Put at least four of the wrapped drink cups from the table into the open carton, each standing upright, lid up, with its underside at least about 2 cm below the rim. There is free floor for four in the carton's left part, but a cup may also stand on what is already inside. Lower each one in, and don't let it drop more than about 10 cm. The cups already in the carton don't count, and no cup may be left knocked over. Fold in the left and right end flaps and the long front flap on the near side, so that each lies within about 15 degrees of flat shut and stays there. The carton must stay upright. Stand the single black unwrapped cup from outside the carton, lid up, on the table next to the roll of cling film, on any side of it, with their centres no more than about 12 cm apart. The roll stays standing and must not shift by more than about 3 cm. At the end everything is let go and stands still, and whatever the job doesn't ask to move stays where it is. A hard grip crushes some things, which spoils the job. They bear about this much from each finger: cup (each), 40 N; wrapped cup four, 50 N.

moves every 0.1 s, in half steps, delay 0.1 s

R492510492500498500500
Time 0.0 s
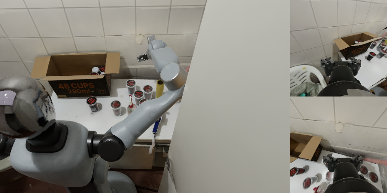C555 R502743495485581557597502523102e531648370 L298741439532557576592499461102e279700292

R483520484500494500500
R464548463498488499500e491486501
R447570445498484499500e488486503
R437588428494480498500
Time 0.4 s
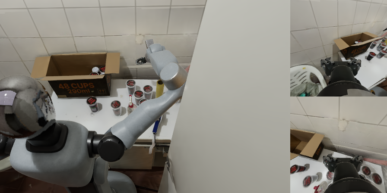C555 R495751490482580556595501530102e531648370 L298741439532557576592499461102e279700292

R430592423494478498500
R433590426496480498500
R436586430496482498500
R454562448496486500500
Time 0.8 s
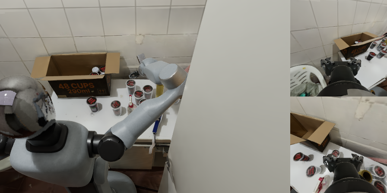C555 R484765478476581553591499542102e531649372 L298741439532557576592499461102e279700292

R470540463496490500500
R488518486
R494508493
R499504497
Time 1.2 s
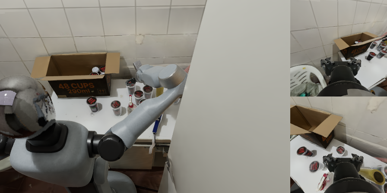C555 R479772473473582550588500547102e531651374 L298741439532557576592499461102e279700292

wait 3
R496512505 L515506500500502500500
R493522512 L531510498499506502500
R481544529500502500494 L571522495497512503500e491468511
R472564545502502501494 L601532497496518505500e486460522
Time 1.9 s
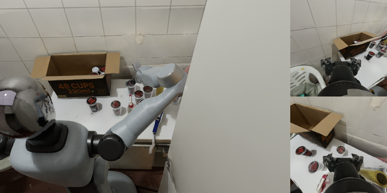C555 R478776474474583550588500547102e529653377 L302742439533558575591500459102e279700293

R472574547500500500490 L627540493493524506500
R477572545500500500493 L634542491493524506500
R483550536500500500491 L639544489494524504500
R490534524500500500494 L639544489494524504500
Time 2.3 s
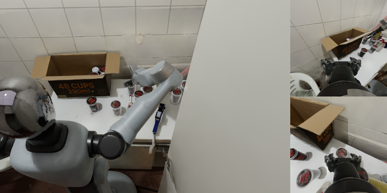C555 R472790482474583550588500547091e523661389 L326750439541562567584502446102e275694301

R496512516502500501470 L636544490493526506500
R497504507500500500472 L637542488493526506500
R498498506500500500468 L634544487493526506500
R498496506500500500480 L634544487493530506500
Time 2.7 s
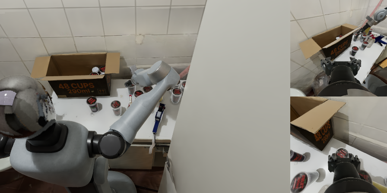C555 R472793484474583550588500547067e521664392 L353758438549566556574503432102e271692319

R498480504500500500480 L631544488493532506500
R498466504502500501480 L628544491494534504500
R499428502502504501490 L627544493495536507500
R503400497500508500490 L624542494495538507500
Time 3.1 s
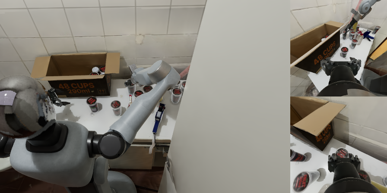C555 R472790484474583549589500546067e521662390 L381767436558570540555503416102e273690347

R501372498502510501490 L626532494495532507500e560468656
R502362494502512501490 L624526498495524507500e577458652
R500358494500512500490 L626514499497516507500
R500356494500512500490 L626510499495510507500
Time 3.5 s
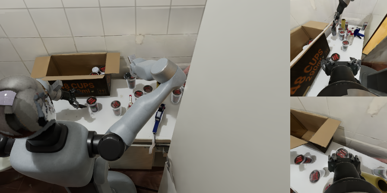C555 R474764481480585549593500537067e523647379 L412773434562575524535501406102e289684381

R494354500504512500490 L622502495495506507500
R490356504504512500490e468418447 L611498499498502506500e608462593
R471362516506514500490e444416463 L580496501498502504500e588450563
R464366528510516498490 L544498508
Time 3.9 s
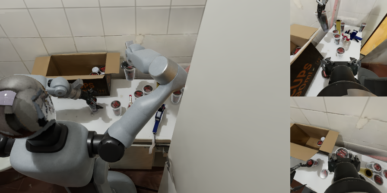C555 R472741480484585551596501529067e520636370 L433773432560577519532499405102e305681399

R443388548513516499490 L516502509
R419404564517514501490 L506500502e521466507
R404434574519512501490e418476539 Le520458504
R397458580521512502490e425498555 L498500504
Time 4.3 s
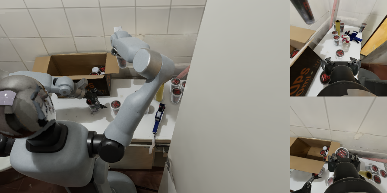C555 R459721489490580559599499517067e507626371 L437773433560578519532499405102e312675403

R394482577516512503490
R388488575514512504490
R385494571510512502490e441552584 Le517466501
R381500565508514501490e459582593 Le521460502
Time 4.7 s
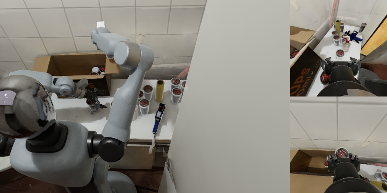C555 R436718506498573569600498505067e490631386 L437773433560578519532499405102e314672403

R383518542498512506490
R387528520487510505490
R427522508488508503490e469580559
R452514501490506504490 Le515472500
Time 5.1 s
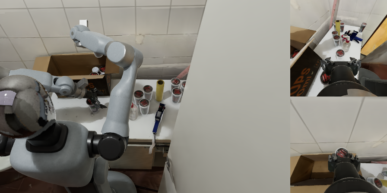C555 R418723510502576565600498498067e482644400 L437773433559578519532499405102e315669404

R482502501494504504490 Le515474500
R490492504e502512505
R500490506
R500492504
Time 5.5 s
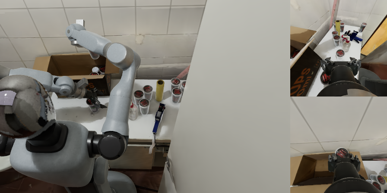C555 R414725510502579561600500496067e480651404 L437773433559578519532500405102e317666404

R501492503
R501492503
R499492502
R499494502
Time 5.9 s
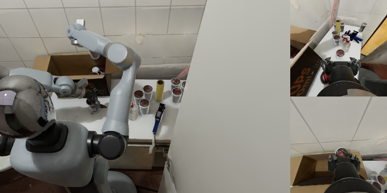C555 R414725510502579562600500496067e480651404 L437773433559578519532499405102e317666404

R499496502
hold
hold
R499512502
R499526502
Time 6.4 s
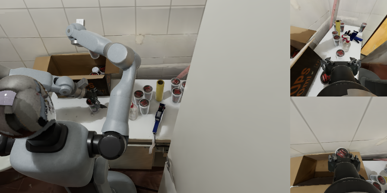C555 R414724511502578562600500496067e481653405 L437773433559578519532499405102e317666404

R496564498494498500490e508554523
R495596496490498498490e508578532
R492624494488500502490 L508508501e520490509
R493630497490500502490 L518518503e531496515
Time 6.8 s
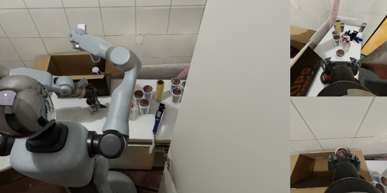C555 R414737511502580560600500496067e481661408 L438773433560578519532499405102e318666404

R496620498493500501490 L537542511499500502494
R502608496e501584518 L553564518499498502494
R502574496e507578514 L557570520500498500490
R496554490 L552568522500498500493
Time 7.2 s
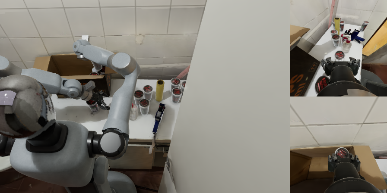C555 R413758512502581558600500497067e481674412 L446783434559578519532499405096e328670410

R495524496497500501514 L535550519502498501491
R498512499498500499513e501528503 L524532515502500501494
R497506497498500499511e504528502 L512516512501500498469e507524505
R496514490 L507508505501500498472e497520501
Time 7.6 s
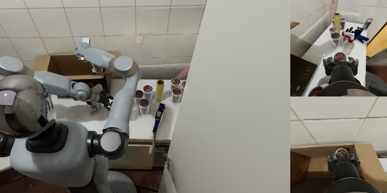C555 R413761512503582558600500496078e481680413 L453792437559579519532499405083e337677414

R498496490 L501500503500498500468
R498480488 L501498503500500500479
R514450482500494500500 L499482502500500500479
R525432471500488500500 L500468500500500500479
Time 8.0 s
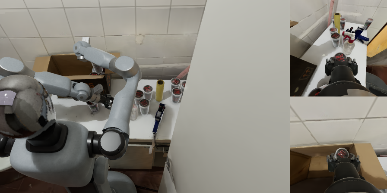C555 R413758510502582557600500497079e484679412 L453792437559579519532499405067e336678414

R563436459500474500505e608470465 L496428500
R588450446497462501505e639468443 L489400495502504496490
R613468433496468500507 L481376494503506493490e439438465
R613472426494474498505 L476372490503506493490
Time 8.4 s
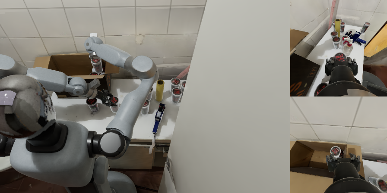C555 R427746502490583555599501516084e504672404 L450778438560578519531499405067e330670410

R604490413490486498507e597454419 L475368487502506494490
R604498412488500497505e578442418 L475368487502506494490
R602518408489512495506 L476366490503504493490
R596536406486522496500 L473368491503504493490e458424435
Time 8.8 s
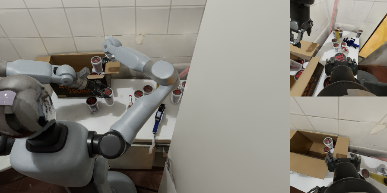C555 R449743486488586549598502521092e524664388 L444752436563576517528498404067e318657400

R589556403486528496500e546488441 L471368497505506493490e465422429
R587562411488534497500e540492447 L465370507504504495490
R587574413488536497500 L456380523502502494490
R583578416490538498500 L452378536504500491490
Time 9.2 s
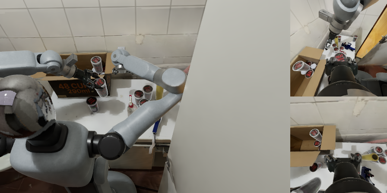C555 R468753469500590543600502497094e534663377 L437727434566573515524498403067e309645387

R573578420489536500500 L441398568506496490490e474466443
R565578423489534500500 L434416585506494490490e485466453
R547558446492524499500 L424454609505490493490
R527540461494514500500 L427476617504490491490
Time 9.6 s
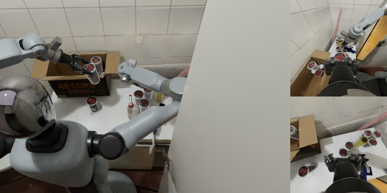C555 R484767455511592537596501471094e541668370 L425709446570569517525499403067e304640378

R512520481496506498500e512528492 L424500618502490494490
R503512488e510530496 L423512617501492498490e517502520
R493504495 L423520615500494504490e533496531
R497502497 L420528614501492509490
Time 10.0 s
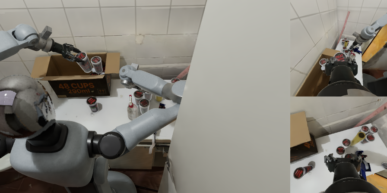C555 R486770452513593535594500466094e542672368 L410710468571567520529498404067e305643381

R500504496 L421534610498492510490
R500504496 L420540607497496512490
R499502497e506518496 L426538599496496514490
Re507520494 L428536593498494514490
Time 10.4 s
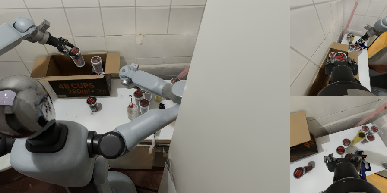C555 R486770451513593535594499467094e543673368 L395719488564574519530498405067e313645391

L451524566501498509490
L466514544500498506490
L484504523
L495498511
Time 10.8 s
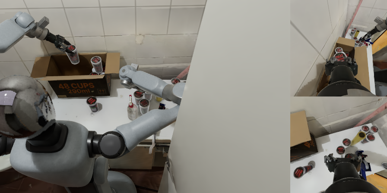C555 R486771451513593534594499467094e543675368 L386725499559579519532499405067e321650398

L498496504
hold
hold
hold
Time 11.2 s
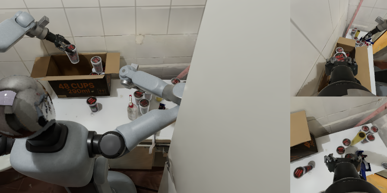C555 R486771451513593534594499467094e543675368 L386724500559579519532499405067e321650399

hold
R501512503 L502514501
R503524508 L503528499
R505554519 L504566495
R509578530 L505592493
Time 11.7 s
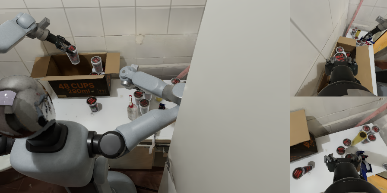C555 R486774453512593535595500468094e543677370 L386728500559579520532500405067e321652400

R513590527 L507618488
R515586526e488538528 L510626487
R512562518500502500492e492534518 L507630488
R507540514499502502492 L506630492
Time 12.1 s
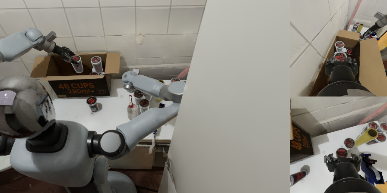C555 R488790458513593535595499468094e540682375 L387752499559579520532500405067e320661403

R502518512500500500467 L502630494e497574523
R501508507500500500471 L501630498e500580522
R501502503500500500468 L502612501
R502498501500500500479 L498596504
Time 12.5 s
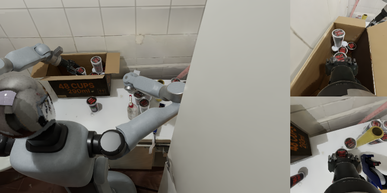C555 R488793460512593535595500467068e539684377 L388779498559579518532498405067e320675407

R501482503500500500480 L500564504
R499466502500500500480 L498540504
R487422510507500499490 L500516506503500499514
R473388513512500498490 L502506505503500499512
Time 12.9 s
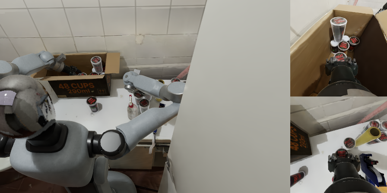C555 R489790459513593533594499467067e540682376 L387791498559579519532499405068e322683410

R460364518516498498490 L502502501500500500510
R456358516519498497490e500466489 L499500497
R454354516519498497490e497462492
R453356515518498499490
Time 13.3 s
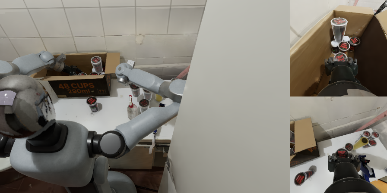C555 R482765460516590541594499467067e540675374 L388791499559578519532499405078e322683410

R449356522519494497490
R445358527517490496490
R436366538516482498490
R431372551515476500490 Le507490503
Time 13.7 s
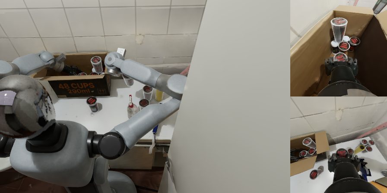C555 R472738463515585551596500473067e536666375 L388791499559578519532499405078e323683410

R422400567511468500490e460446522 Le507490503
R415420579506460500490e455454531
R408452579503466499490
R396472578500474500490
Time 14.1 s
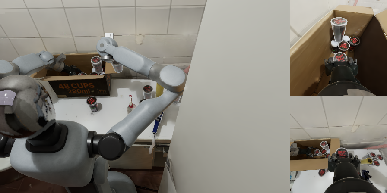C555 R454721476501582557600500498067e528658381 L387791498559578519532499405078e323682410

R374496558496486500490
R370506545496502500490
R373514529496510500490
R381518519496516500490
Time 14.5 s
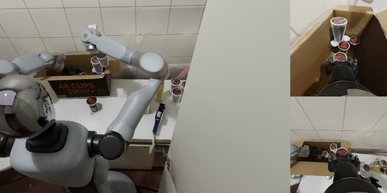C555 R426722486498584554600500504067e507656397 L387791498559578519532499405078e323682410

R417514513497514501490
R439512507497510503490
R477498508500506500490
R488496503
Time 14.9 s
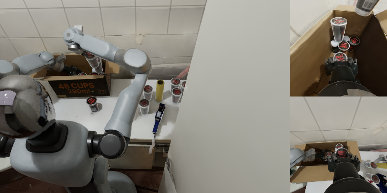C555 R415725487502586552600499497067e494661405 L387791498559578519532499405078e323682410

R500494504
R500494504
R498494504
R498494504
R498494504
R499496502
R499496502
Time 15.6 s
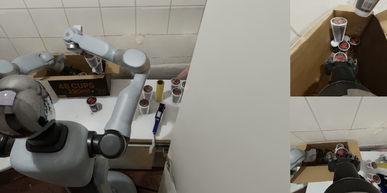C555 R414725488502585552600500497067e493661406 L387791498559578519532499405078e323682410

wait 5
L500486500
L500470500
L499430502
L498402499
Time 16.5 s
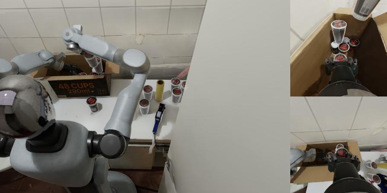C555 R414725488502585552600500496067e493662406 L388785498559579519532499405078e322677409

R500514500497500501490e501522507 L500378500
R501526503496500500490e500530511 L499372497
R503566503487502501490 L473386491502496494485
R506592507483502499490 L446400488506492492485e431462447
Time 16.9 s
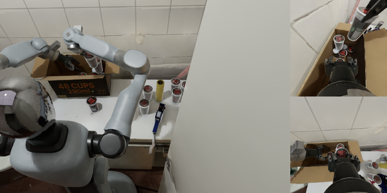C555 R414728489502586550600500497067e492665407 L387762499560578520532500405077e318666404

R505618509478500500490 L405440478505490489464
R507632509478500500490 L392456474509490484471
R508622506485502500490 L376470476507490483466
R508608501492502499490 L378468481507494483479
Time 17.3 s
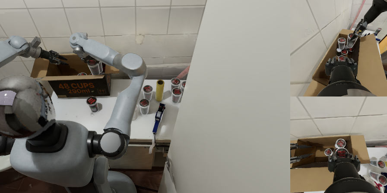C555 R414749491501592539600500497067e489675410 L367748495565571529539501408039e301663391

R503574497e500552506 L378460490507498483478
R502550494e500542504 L371456498510498482487
R498524495497500501514 L364460504510496482488e463542469
R502512496497500501513 L364464504508496482493
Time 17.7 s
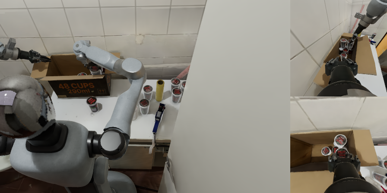C555 R414762491502593537600499497068e488683412 L343740492574560532540501408013e290668381

R501506498499500502510 L362484509510488482494
R503506497 L358506512512480481500
R503492493 L373554507510470482494
R500480489 L391584511507462483500
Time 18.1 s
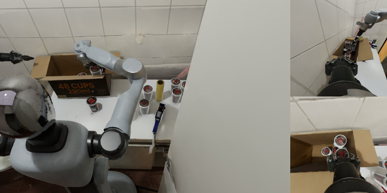C555 R415762491501593537600500496079e489683412 L317738494577545544548502413001e286678378

R510448487501504498500 L433596504504466484500
R522428483503506497500 L461596501504472486500
R557430474512514497507 L515592500501486492500
R590446462519524495507 L551592498
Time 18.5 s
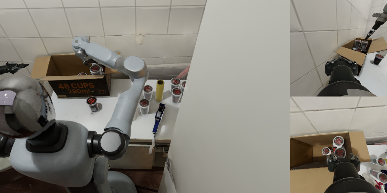C555 R420749488505591541599499489081e495678409 L303759495568535564568500427000e282688373

R612472450520524493509 L565576499
R616488445519522491505 L558568496
R622502443519522491505 L532524496
R619506444519520491500e578470444 L517484496
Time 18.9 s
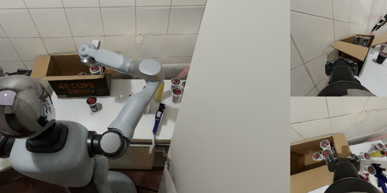C555 R444743479518583553595498470090e512673400 L315771495569536563567499426000e283690375

R620518442517522490500e568464442 L497432501
R622522447517524490500 L493408497e482454464
R618546447511528494500 L503392499e480452459
R613562452506534496500e534490466 L520392498
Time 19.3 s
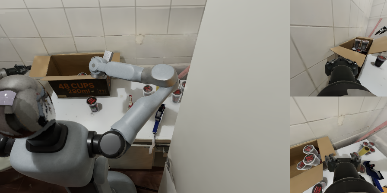C555 R466745471531575559589498455091e524670391 L314757496569536564568499427000e280685370

R603584456500538500505e513488484 L548400499
R599588466499540502505 L571410502
R583594472496538505500 L600440499
R570598477493536506500e498526510 L613460500
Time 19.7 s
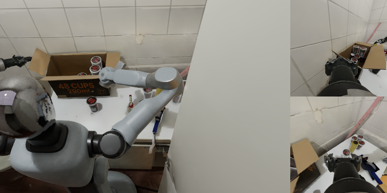C555 R486760464545574550574501432095e528671388 L323738497568536564569500427000e278678364

R546572484494526504500e493512512 L619500496
R532546492495514502500 L618524498
R513524495497506501500 L600558494
R509514493 L578576494
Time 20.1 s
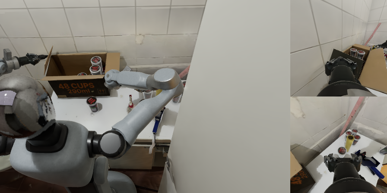C555 R494772462550577541562501422096e527674389 L345738498568535564568500427000e279677366

R502508494 L545568495
R502508494 L524548495e506518516
R503508493 L507524499e500514504
R502506494 L500508500
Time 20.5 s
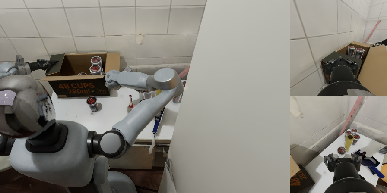C555 R494773462550577540562501421096e527675389 L355749497569535563568499426000e282679372

R502504496
hold
hold
hold
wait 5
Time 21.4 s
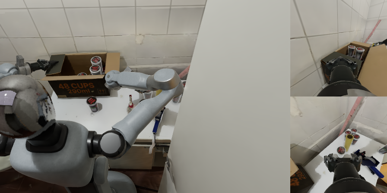C555 R495773462550577540561500421096e527675389 L354749498569535563568499426000e281679371

R507510505 L497486497
R513520510 L494472493
R530544521 L503434497500500500500
R543562533 L511408500497500501500
R551570532498502499495 L528380512496500505500
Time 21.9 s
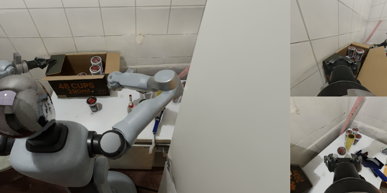C555 R498779465550577540562501422096e528678390 L353742497568537563569499427000e280677369

R550566532498502499495 L537374520495500507500
R537548524500502500492 L546366524495500507500
R525532517500502500494 L539372525494498508500
R511514511500500500469 L535372519494498508500
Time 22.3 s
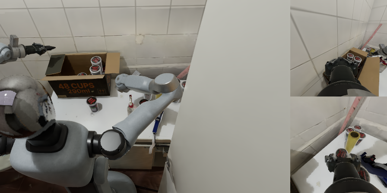C555 R506791470550577539561500421089e528684390 L360717501565544561569498428000e283668369

R506506507500500500472 L536370513492496508500e531446519
R500500504500500500468 L531392487492494508500
R501498503500500500480 L525414465492494508500
R498482504500498500480 L518468425492494510500
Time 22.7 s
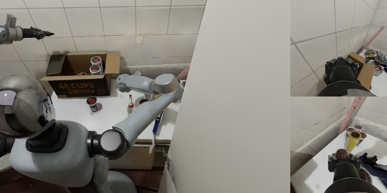C555 R507792471550577539561500421067e528685390 L365695501560552561572498431000e287659370

R498468504500498500480 L516502400494494508500e472484432
R485428515503490499490 L515540381493496506500e464498420
R471396527504482500490 L515560376492494508500
R458372537506474500490e519448471 L518574375491496507500
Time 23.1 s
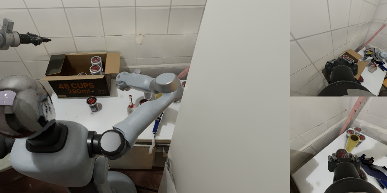C555 R506785471549577540565499424067e529681388 L366695482553557563577499436000e282657357

R455364540506470500490 L521572377492498508500e477508425
R451360540508470501490 L517576381492498508500e480514429
R451360538508470501490 L519578382493498506500
R442364539508468501490 L519576393494498504500
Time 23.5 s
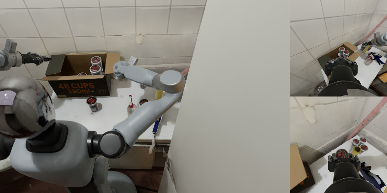C555 R496757478538576552581500442067e532670382 L367711457546563562580499441000e276661341

R436368538508468501490 L521570403494500504500e489524450
R420376536508466501490 L516548431e498500464
R410382534508466501490 L510530454497500503500
R395398532506466500490 L505514478
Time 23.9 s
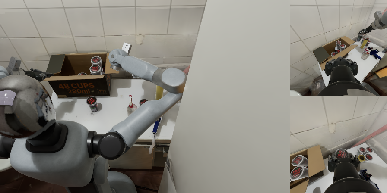C555 R483737483525575561592501460067e532663379 L370721443545566561581499441000e274665333

R387406531506466500490 L505506489
R377424524506466500490 Le519442486
R373434523508468501490 Le526424485
R367452518506468500490
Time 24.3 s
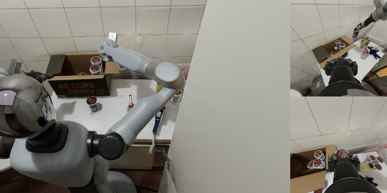C555 R459723488509574567599502484067e525657384 L370722442544566561581499441000e276660331

R365460517506468500490e452498543 L502502496
R364470519506468500490e448504546 Le529436488
R362480518504470502490 Le539416486
R364490519504470502490 L496506498
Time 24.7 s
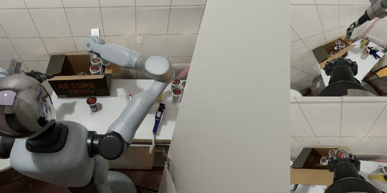C555 R432718491494572569600502508067e515656392 L370722442544566561581500441000e279652330

R363492522506468500490
R366506524504468500490 Le536438491
R366512524504470502490 Le543428490
R381518526504474502490
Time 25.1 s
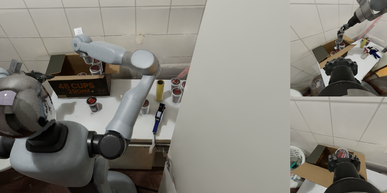C555 R404719495477570567595501531067e501657400 L370722441544566560581499441000e282645329

R391522526504476502490e424498527
R426514521502482501490e442490515 Le528460496
R459506520503490499490 Le530454495
R484492517
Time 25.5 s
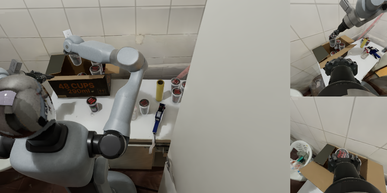C555 R384725498466570563589501546067e488658406 L370722441544566560581499441000e286640328

R493494506
R498492504
R498492504
R498492504
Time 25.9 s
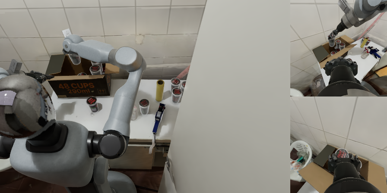C555 R383725499466569563588500547067e487658406 L370722441544566560581499441000e287638328

R499492502
R499492502
R497494501
R497494501
R499494502
R499494502
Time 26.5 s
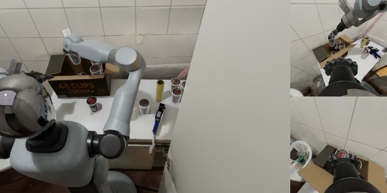C555 R383725499466569564588500547067e487658406 L370722441544566560581499441000e288637328

hold
hold
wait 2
R498514499
R498528499496500498490
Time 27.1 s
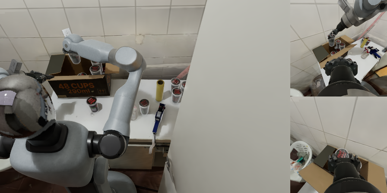C555 R383724500466569564588500547067e487659406 L370722441544566560581499441000e288637328

R496568498492500494490
R497596501490500494490
R499622502486500492490
R499630502486500492490e459540520
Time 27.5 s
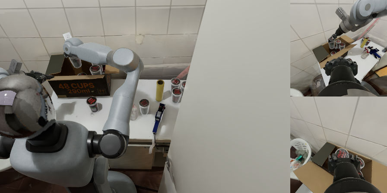C555 R382737500468573561588500547067e483663409 L370722441544566560581499441000e288637328

R500620500490500494490e467540517
R504606502495502496490
R504574500
R504552495
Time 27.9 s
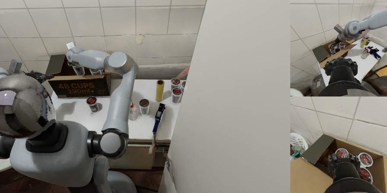C555 R381757500470577557588500547067e478671412 L370722441544566560581499441000e288637328

R501526498498500499514
R503518497498500499513
R503510497498500499511
R502510494
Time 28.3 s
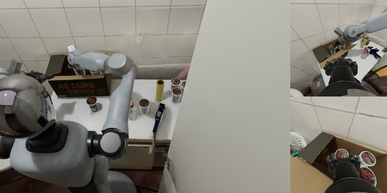C555 R381761501470577557589500547079e477673412 L370722441544566560581499441000e288637328

R505494493
R506480490e514496497
R516438494502496501491e531474489
R522412494503492503491
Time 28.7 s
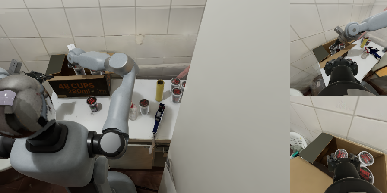C555 R382757500470577556588500547078e480671412 L370722441544566560581499441000e288637328

R540392513506486507469
R553392524508480508473
R589418525509480510463e583450457
R609442515511478511476e593456448
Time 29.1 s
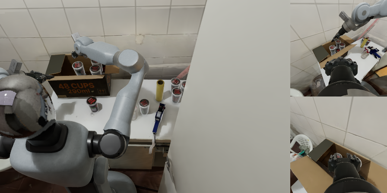C555 R390736502458572555581503558046e492663406 L370722441544566560581499441000e288637328

R636486503510478508476
R636510490509478510486
R638534482507480509486e594510446
R635542479505480509492e580516449
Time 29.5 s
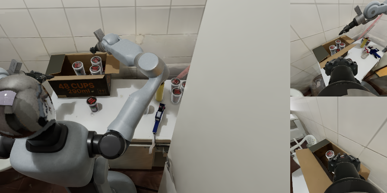C555 R414730503443563553569503572017e512660396 L370722441544566560581499441000e288637328

R634548480506480507493
R635546488507482509500
R636556490505482509491
R636558496505484509494
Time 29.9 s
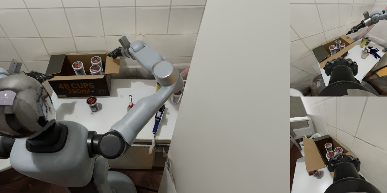C555 R442738499428554544554502584001e526667388 L370722441544566560581499441000e288637328

R622564508505486509500
R609568515506486507500
R557576513503492503500
R512578512502498501500
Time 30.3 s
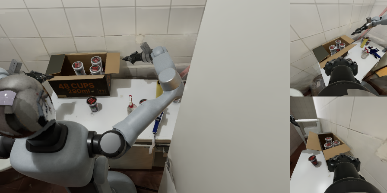C555 R461747500422548539545501589000e529677388 L370722441544566560581499441000e288637328

R460582498
R440588494
R441566490
R453542489
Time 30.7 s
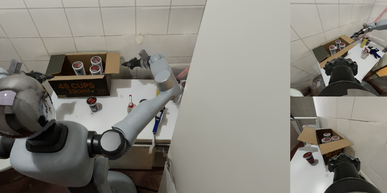C555 R455762501421548539544499590000e525684392 L370722441544566560581499441000e288637328

R478488495
R488450493e500462496
R490410498e505442487
R486400496
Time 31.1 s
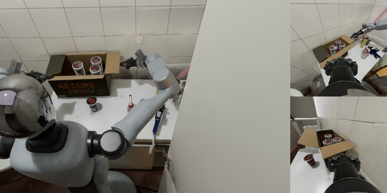C555 R450757501421548539544500590000e524681393 L370722441544566560581499441000e288637328

R456404492
R431414493
R401444489
R388470488
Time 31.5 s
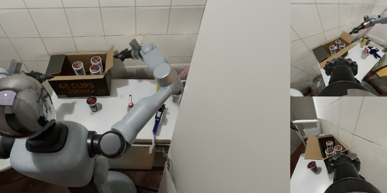C555 R441739501422548540545500589000e524671391 L370722441544566560581499441000e288637328

R386518482
R394548484
R420574484
R445584486
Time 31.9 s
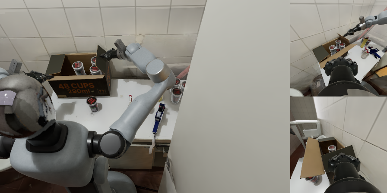C555 R420741500421547539544499590000e518670396 L370722441544566560581499441000e288637328

R473568491
R488552493
R496528498
R499518497
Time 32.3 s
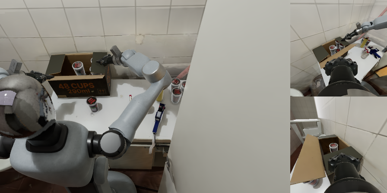C555 R414751499421547539544500590000e514674399 L370722441544566560581499441000e288637328

R502510496
R503510497
R503510497
R502510496
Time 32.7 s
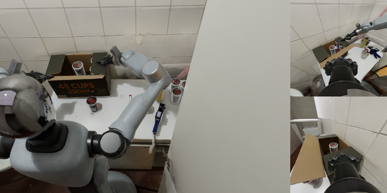C555 R414751499421547538544500590000e514675400 L370722441544566560581499441000e288637328

R501508498
R501504498
hold
hold
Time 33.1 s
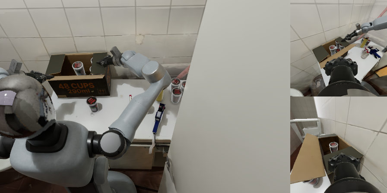C555 R415752498421548538544500590000e514675400 L370722441544566560581499441000e288637328

hold
R503486497
R506472496
R506440481497502497514
R503418462496504494508
R487404432494506489515
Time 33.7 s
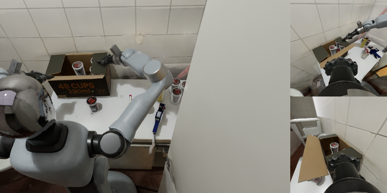C555 R416744494423551539546502589009e517668395 L370722441544566560581499441000e288637328

R478408408489510485510
R467406393487510484520
R469408394487510484514
R467420388490510483525
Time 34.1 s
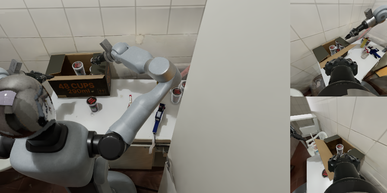C555 R414730478433563540554505584024e521653385 L370722441544566560581499441000e288637328

R469432383490510483519
R469474377491510485532e476414442
R473506383495510487523e465416449
R487564397495510487530
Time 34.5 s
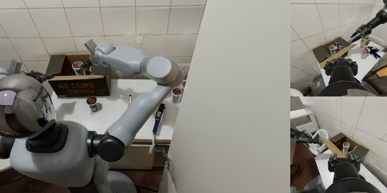C555 R408721456444573540563506577057e520639375 L370722441544566560581499441000e288637328

R491592414497512492520
R500618428494520493521
R502626438492524492513
R508630451492528492511e436514569
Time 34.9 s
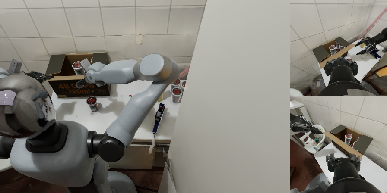C555 R408739442455576546574503567087e514635377 L370722441544566560581499441000e288637328

R511632463493534491506
R515622474491534490500
R511608479490530492500
R508574490493522495500
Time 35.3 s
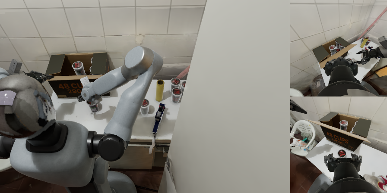C555 R411764436472581552588501547095e501641391 L370722441544566560581499441000e288637328

R504546495497512497500e496560540
R501518503501506498500e513544521
R494506500
R494496504
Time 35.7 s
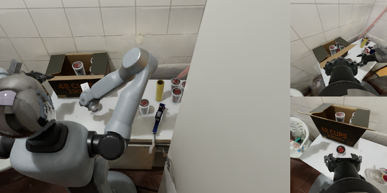C555 R413773435478583552592499539095e497650399 L370722441544566560581499441000e288637328

R497496503
R497496503
R497496503
R497498503
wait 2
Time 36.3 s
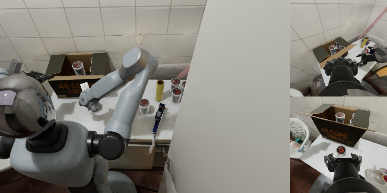C555 R412773435478582552592500539095e497650399 L370722441544566560581499441000e288637329

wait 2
R497510507 L511510500497500501500
R495520513 L522522500495500502500
R490548528e495552528 L530534502499500502500
R485570541e488572538 L532542502504500500500
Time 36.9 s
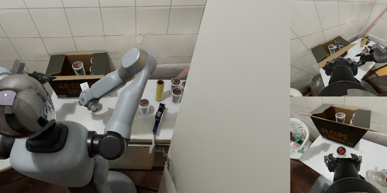C555 R410777439478582553592500540095e495654402 L373726442543567560581500442000e289637335

R484580543497502501496 L520570509
R484574543 L509592519
R492556534499502497492 L500596526
R495538522499500497494e501548513 L497586529
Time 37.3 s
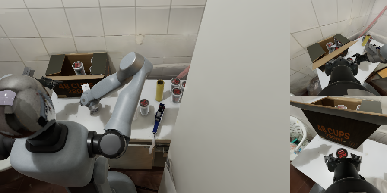C555 R407789446478582552592500539091e493665407 L377740445544567560581500441000e289639346

R495520511500500500469e517542505 L495544533e496528546
R500510504499502502472 L496504535e496516520
R498500499500500500468 L496454555
R500498500500500500476 L494430565
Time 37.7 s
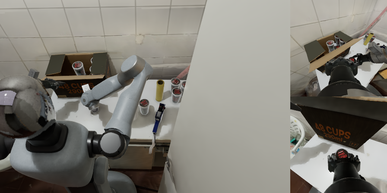C555 R407793448478582552592500539071e493672409 L376747451544567559581499441000e289643356

R502484501500500500476e522510494 L490428596
R502468501500500500476e530504491 L490444611
R518432503507510503490 L486488616
R535404504513518505490 L487518618e527524581
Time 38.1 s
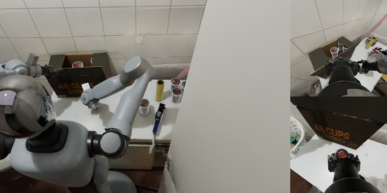C555 R408789448480582553593499537071e498671407 L376737468544567559580499441000e294639362

R553388507518524508490 L486554594e521540580
R565384506521526507490 L488570575
R588402509517526505490 L493560543
R600418516514526504490 L494540524
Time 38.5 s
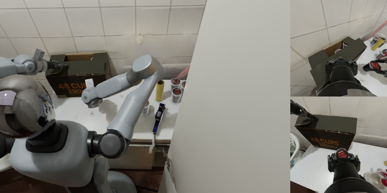C555 R421768450487574566598500519071e508663399 L374748485544567560581499441000e299644377

R618442524510528502490 L499514513
R624456526508526501490 L498504506
R631472529504526500490 L500496504
R631482529504526500490 L501498503
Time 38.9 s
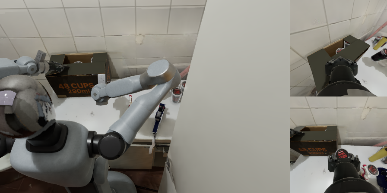C555 R445758455500570571600500500071e523659387 L374751487544567560581499442000e301646380

R632500532502528501490
R631514533497530501490
R628534536494534504490
R622546536491538505490
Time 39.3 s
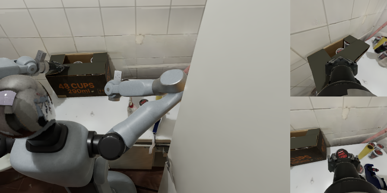C555 R472760460514571569598501480071e534661376 L374751487544567560581500442000e301646380

R614568533487540505490e502524510
R608578532487540505490
R593582531487538505490
R578584526485536505490
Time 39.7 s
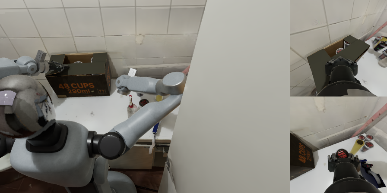C555 R496777466530579553587501450071e535668378 L374751487544567560581500441000e301646380

R549558523490524502490
R530532521497514503490e502540512
R512512514499506502490e509530499
R505504504
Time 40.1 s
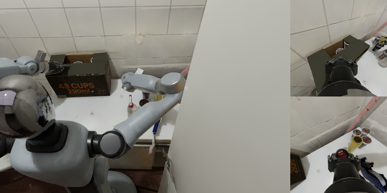C555 R503786469534582545580500440071e534674382 L374751487544567560581500441000e301646380

R498496504
R498494504
R498496504
R498496504
R499496502
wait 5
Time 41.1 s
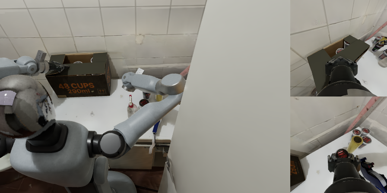C555 R504786469534582545580500440071e534675382 L374751487544567560581500441000e300646380

hold
R500514500 L499486497
R500530500 L496474494
R501540498 L482450481497500501514
R503542497e502536505 L466440466493500501508
R503528497498500499514e506534500 L440440451487496505522
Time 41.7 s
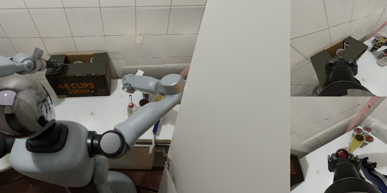C555 R503790470534582546580500440071e534677383 L371744485543568559581500441005e298644374

R502518496499502502514 L419452435482496512517
R502504501500502500511 L410454430482496512533
R502506494 L408456429485496511525
R499492493 L422468433494498504540
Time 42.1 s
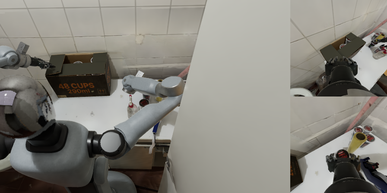C555 R504792470534582546580500439084e535681382 L352732470535579551583500444041e292638356

R498480490e513504486 L438480435501502498532e482490414
R490448492502500501500e516494478 L461502438508506490540e482500419
R487430490503500499500 L470510448516506487531
R478420506509498493512 L483516454509504489524
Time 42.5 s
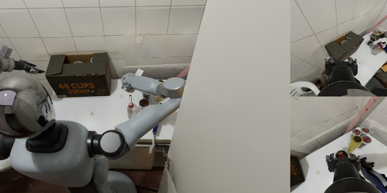C555 R503784469535581546579500439084e536680380 L342730461538575555582501442083e288638341

R474420520515498489512 L487508464506502492512e493506456
R477446514513498490509 L494500482504502495505e506490476
R483466510509498495500 L498506488
R494490500 L504502495
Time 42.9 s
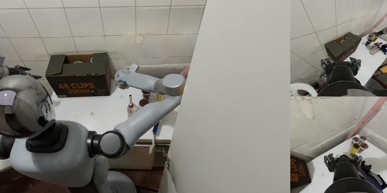C555 R499769472540574554580501440096e535675381 L339731456542570557581499441101e285641333

L503502497
R500506496 L503502497
R500506496 L503502497
R500506496
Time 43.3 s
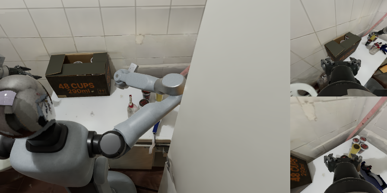C555 R499768472540574555580501440096e535674381 L339731456543570557581499441101e285641333

R500506496
R501504498
R501504498
hold
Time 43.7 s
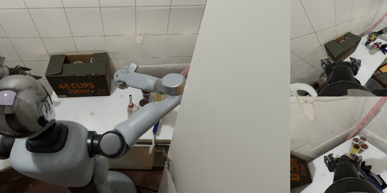C555 R499768472540574555580501440096e535674381 L339731455543570557581499441101e285641333

hold
hold
hold
hold
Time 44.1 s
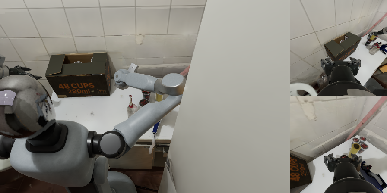C555 R499768472540574554580501440096e535674381 L339731455543570557580499441101e285641333

hold
hold
hold
hold
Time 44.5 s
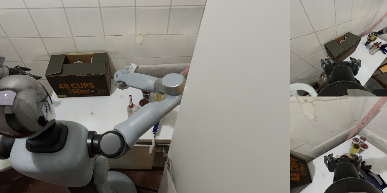C555 R499769472540574554580501440096e535674381 L339731455543570557580499441101e285641333

done
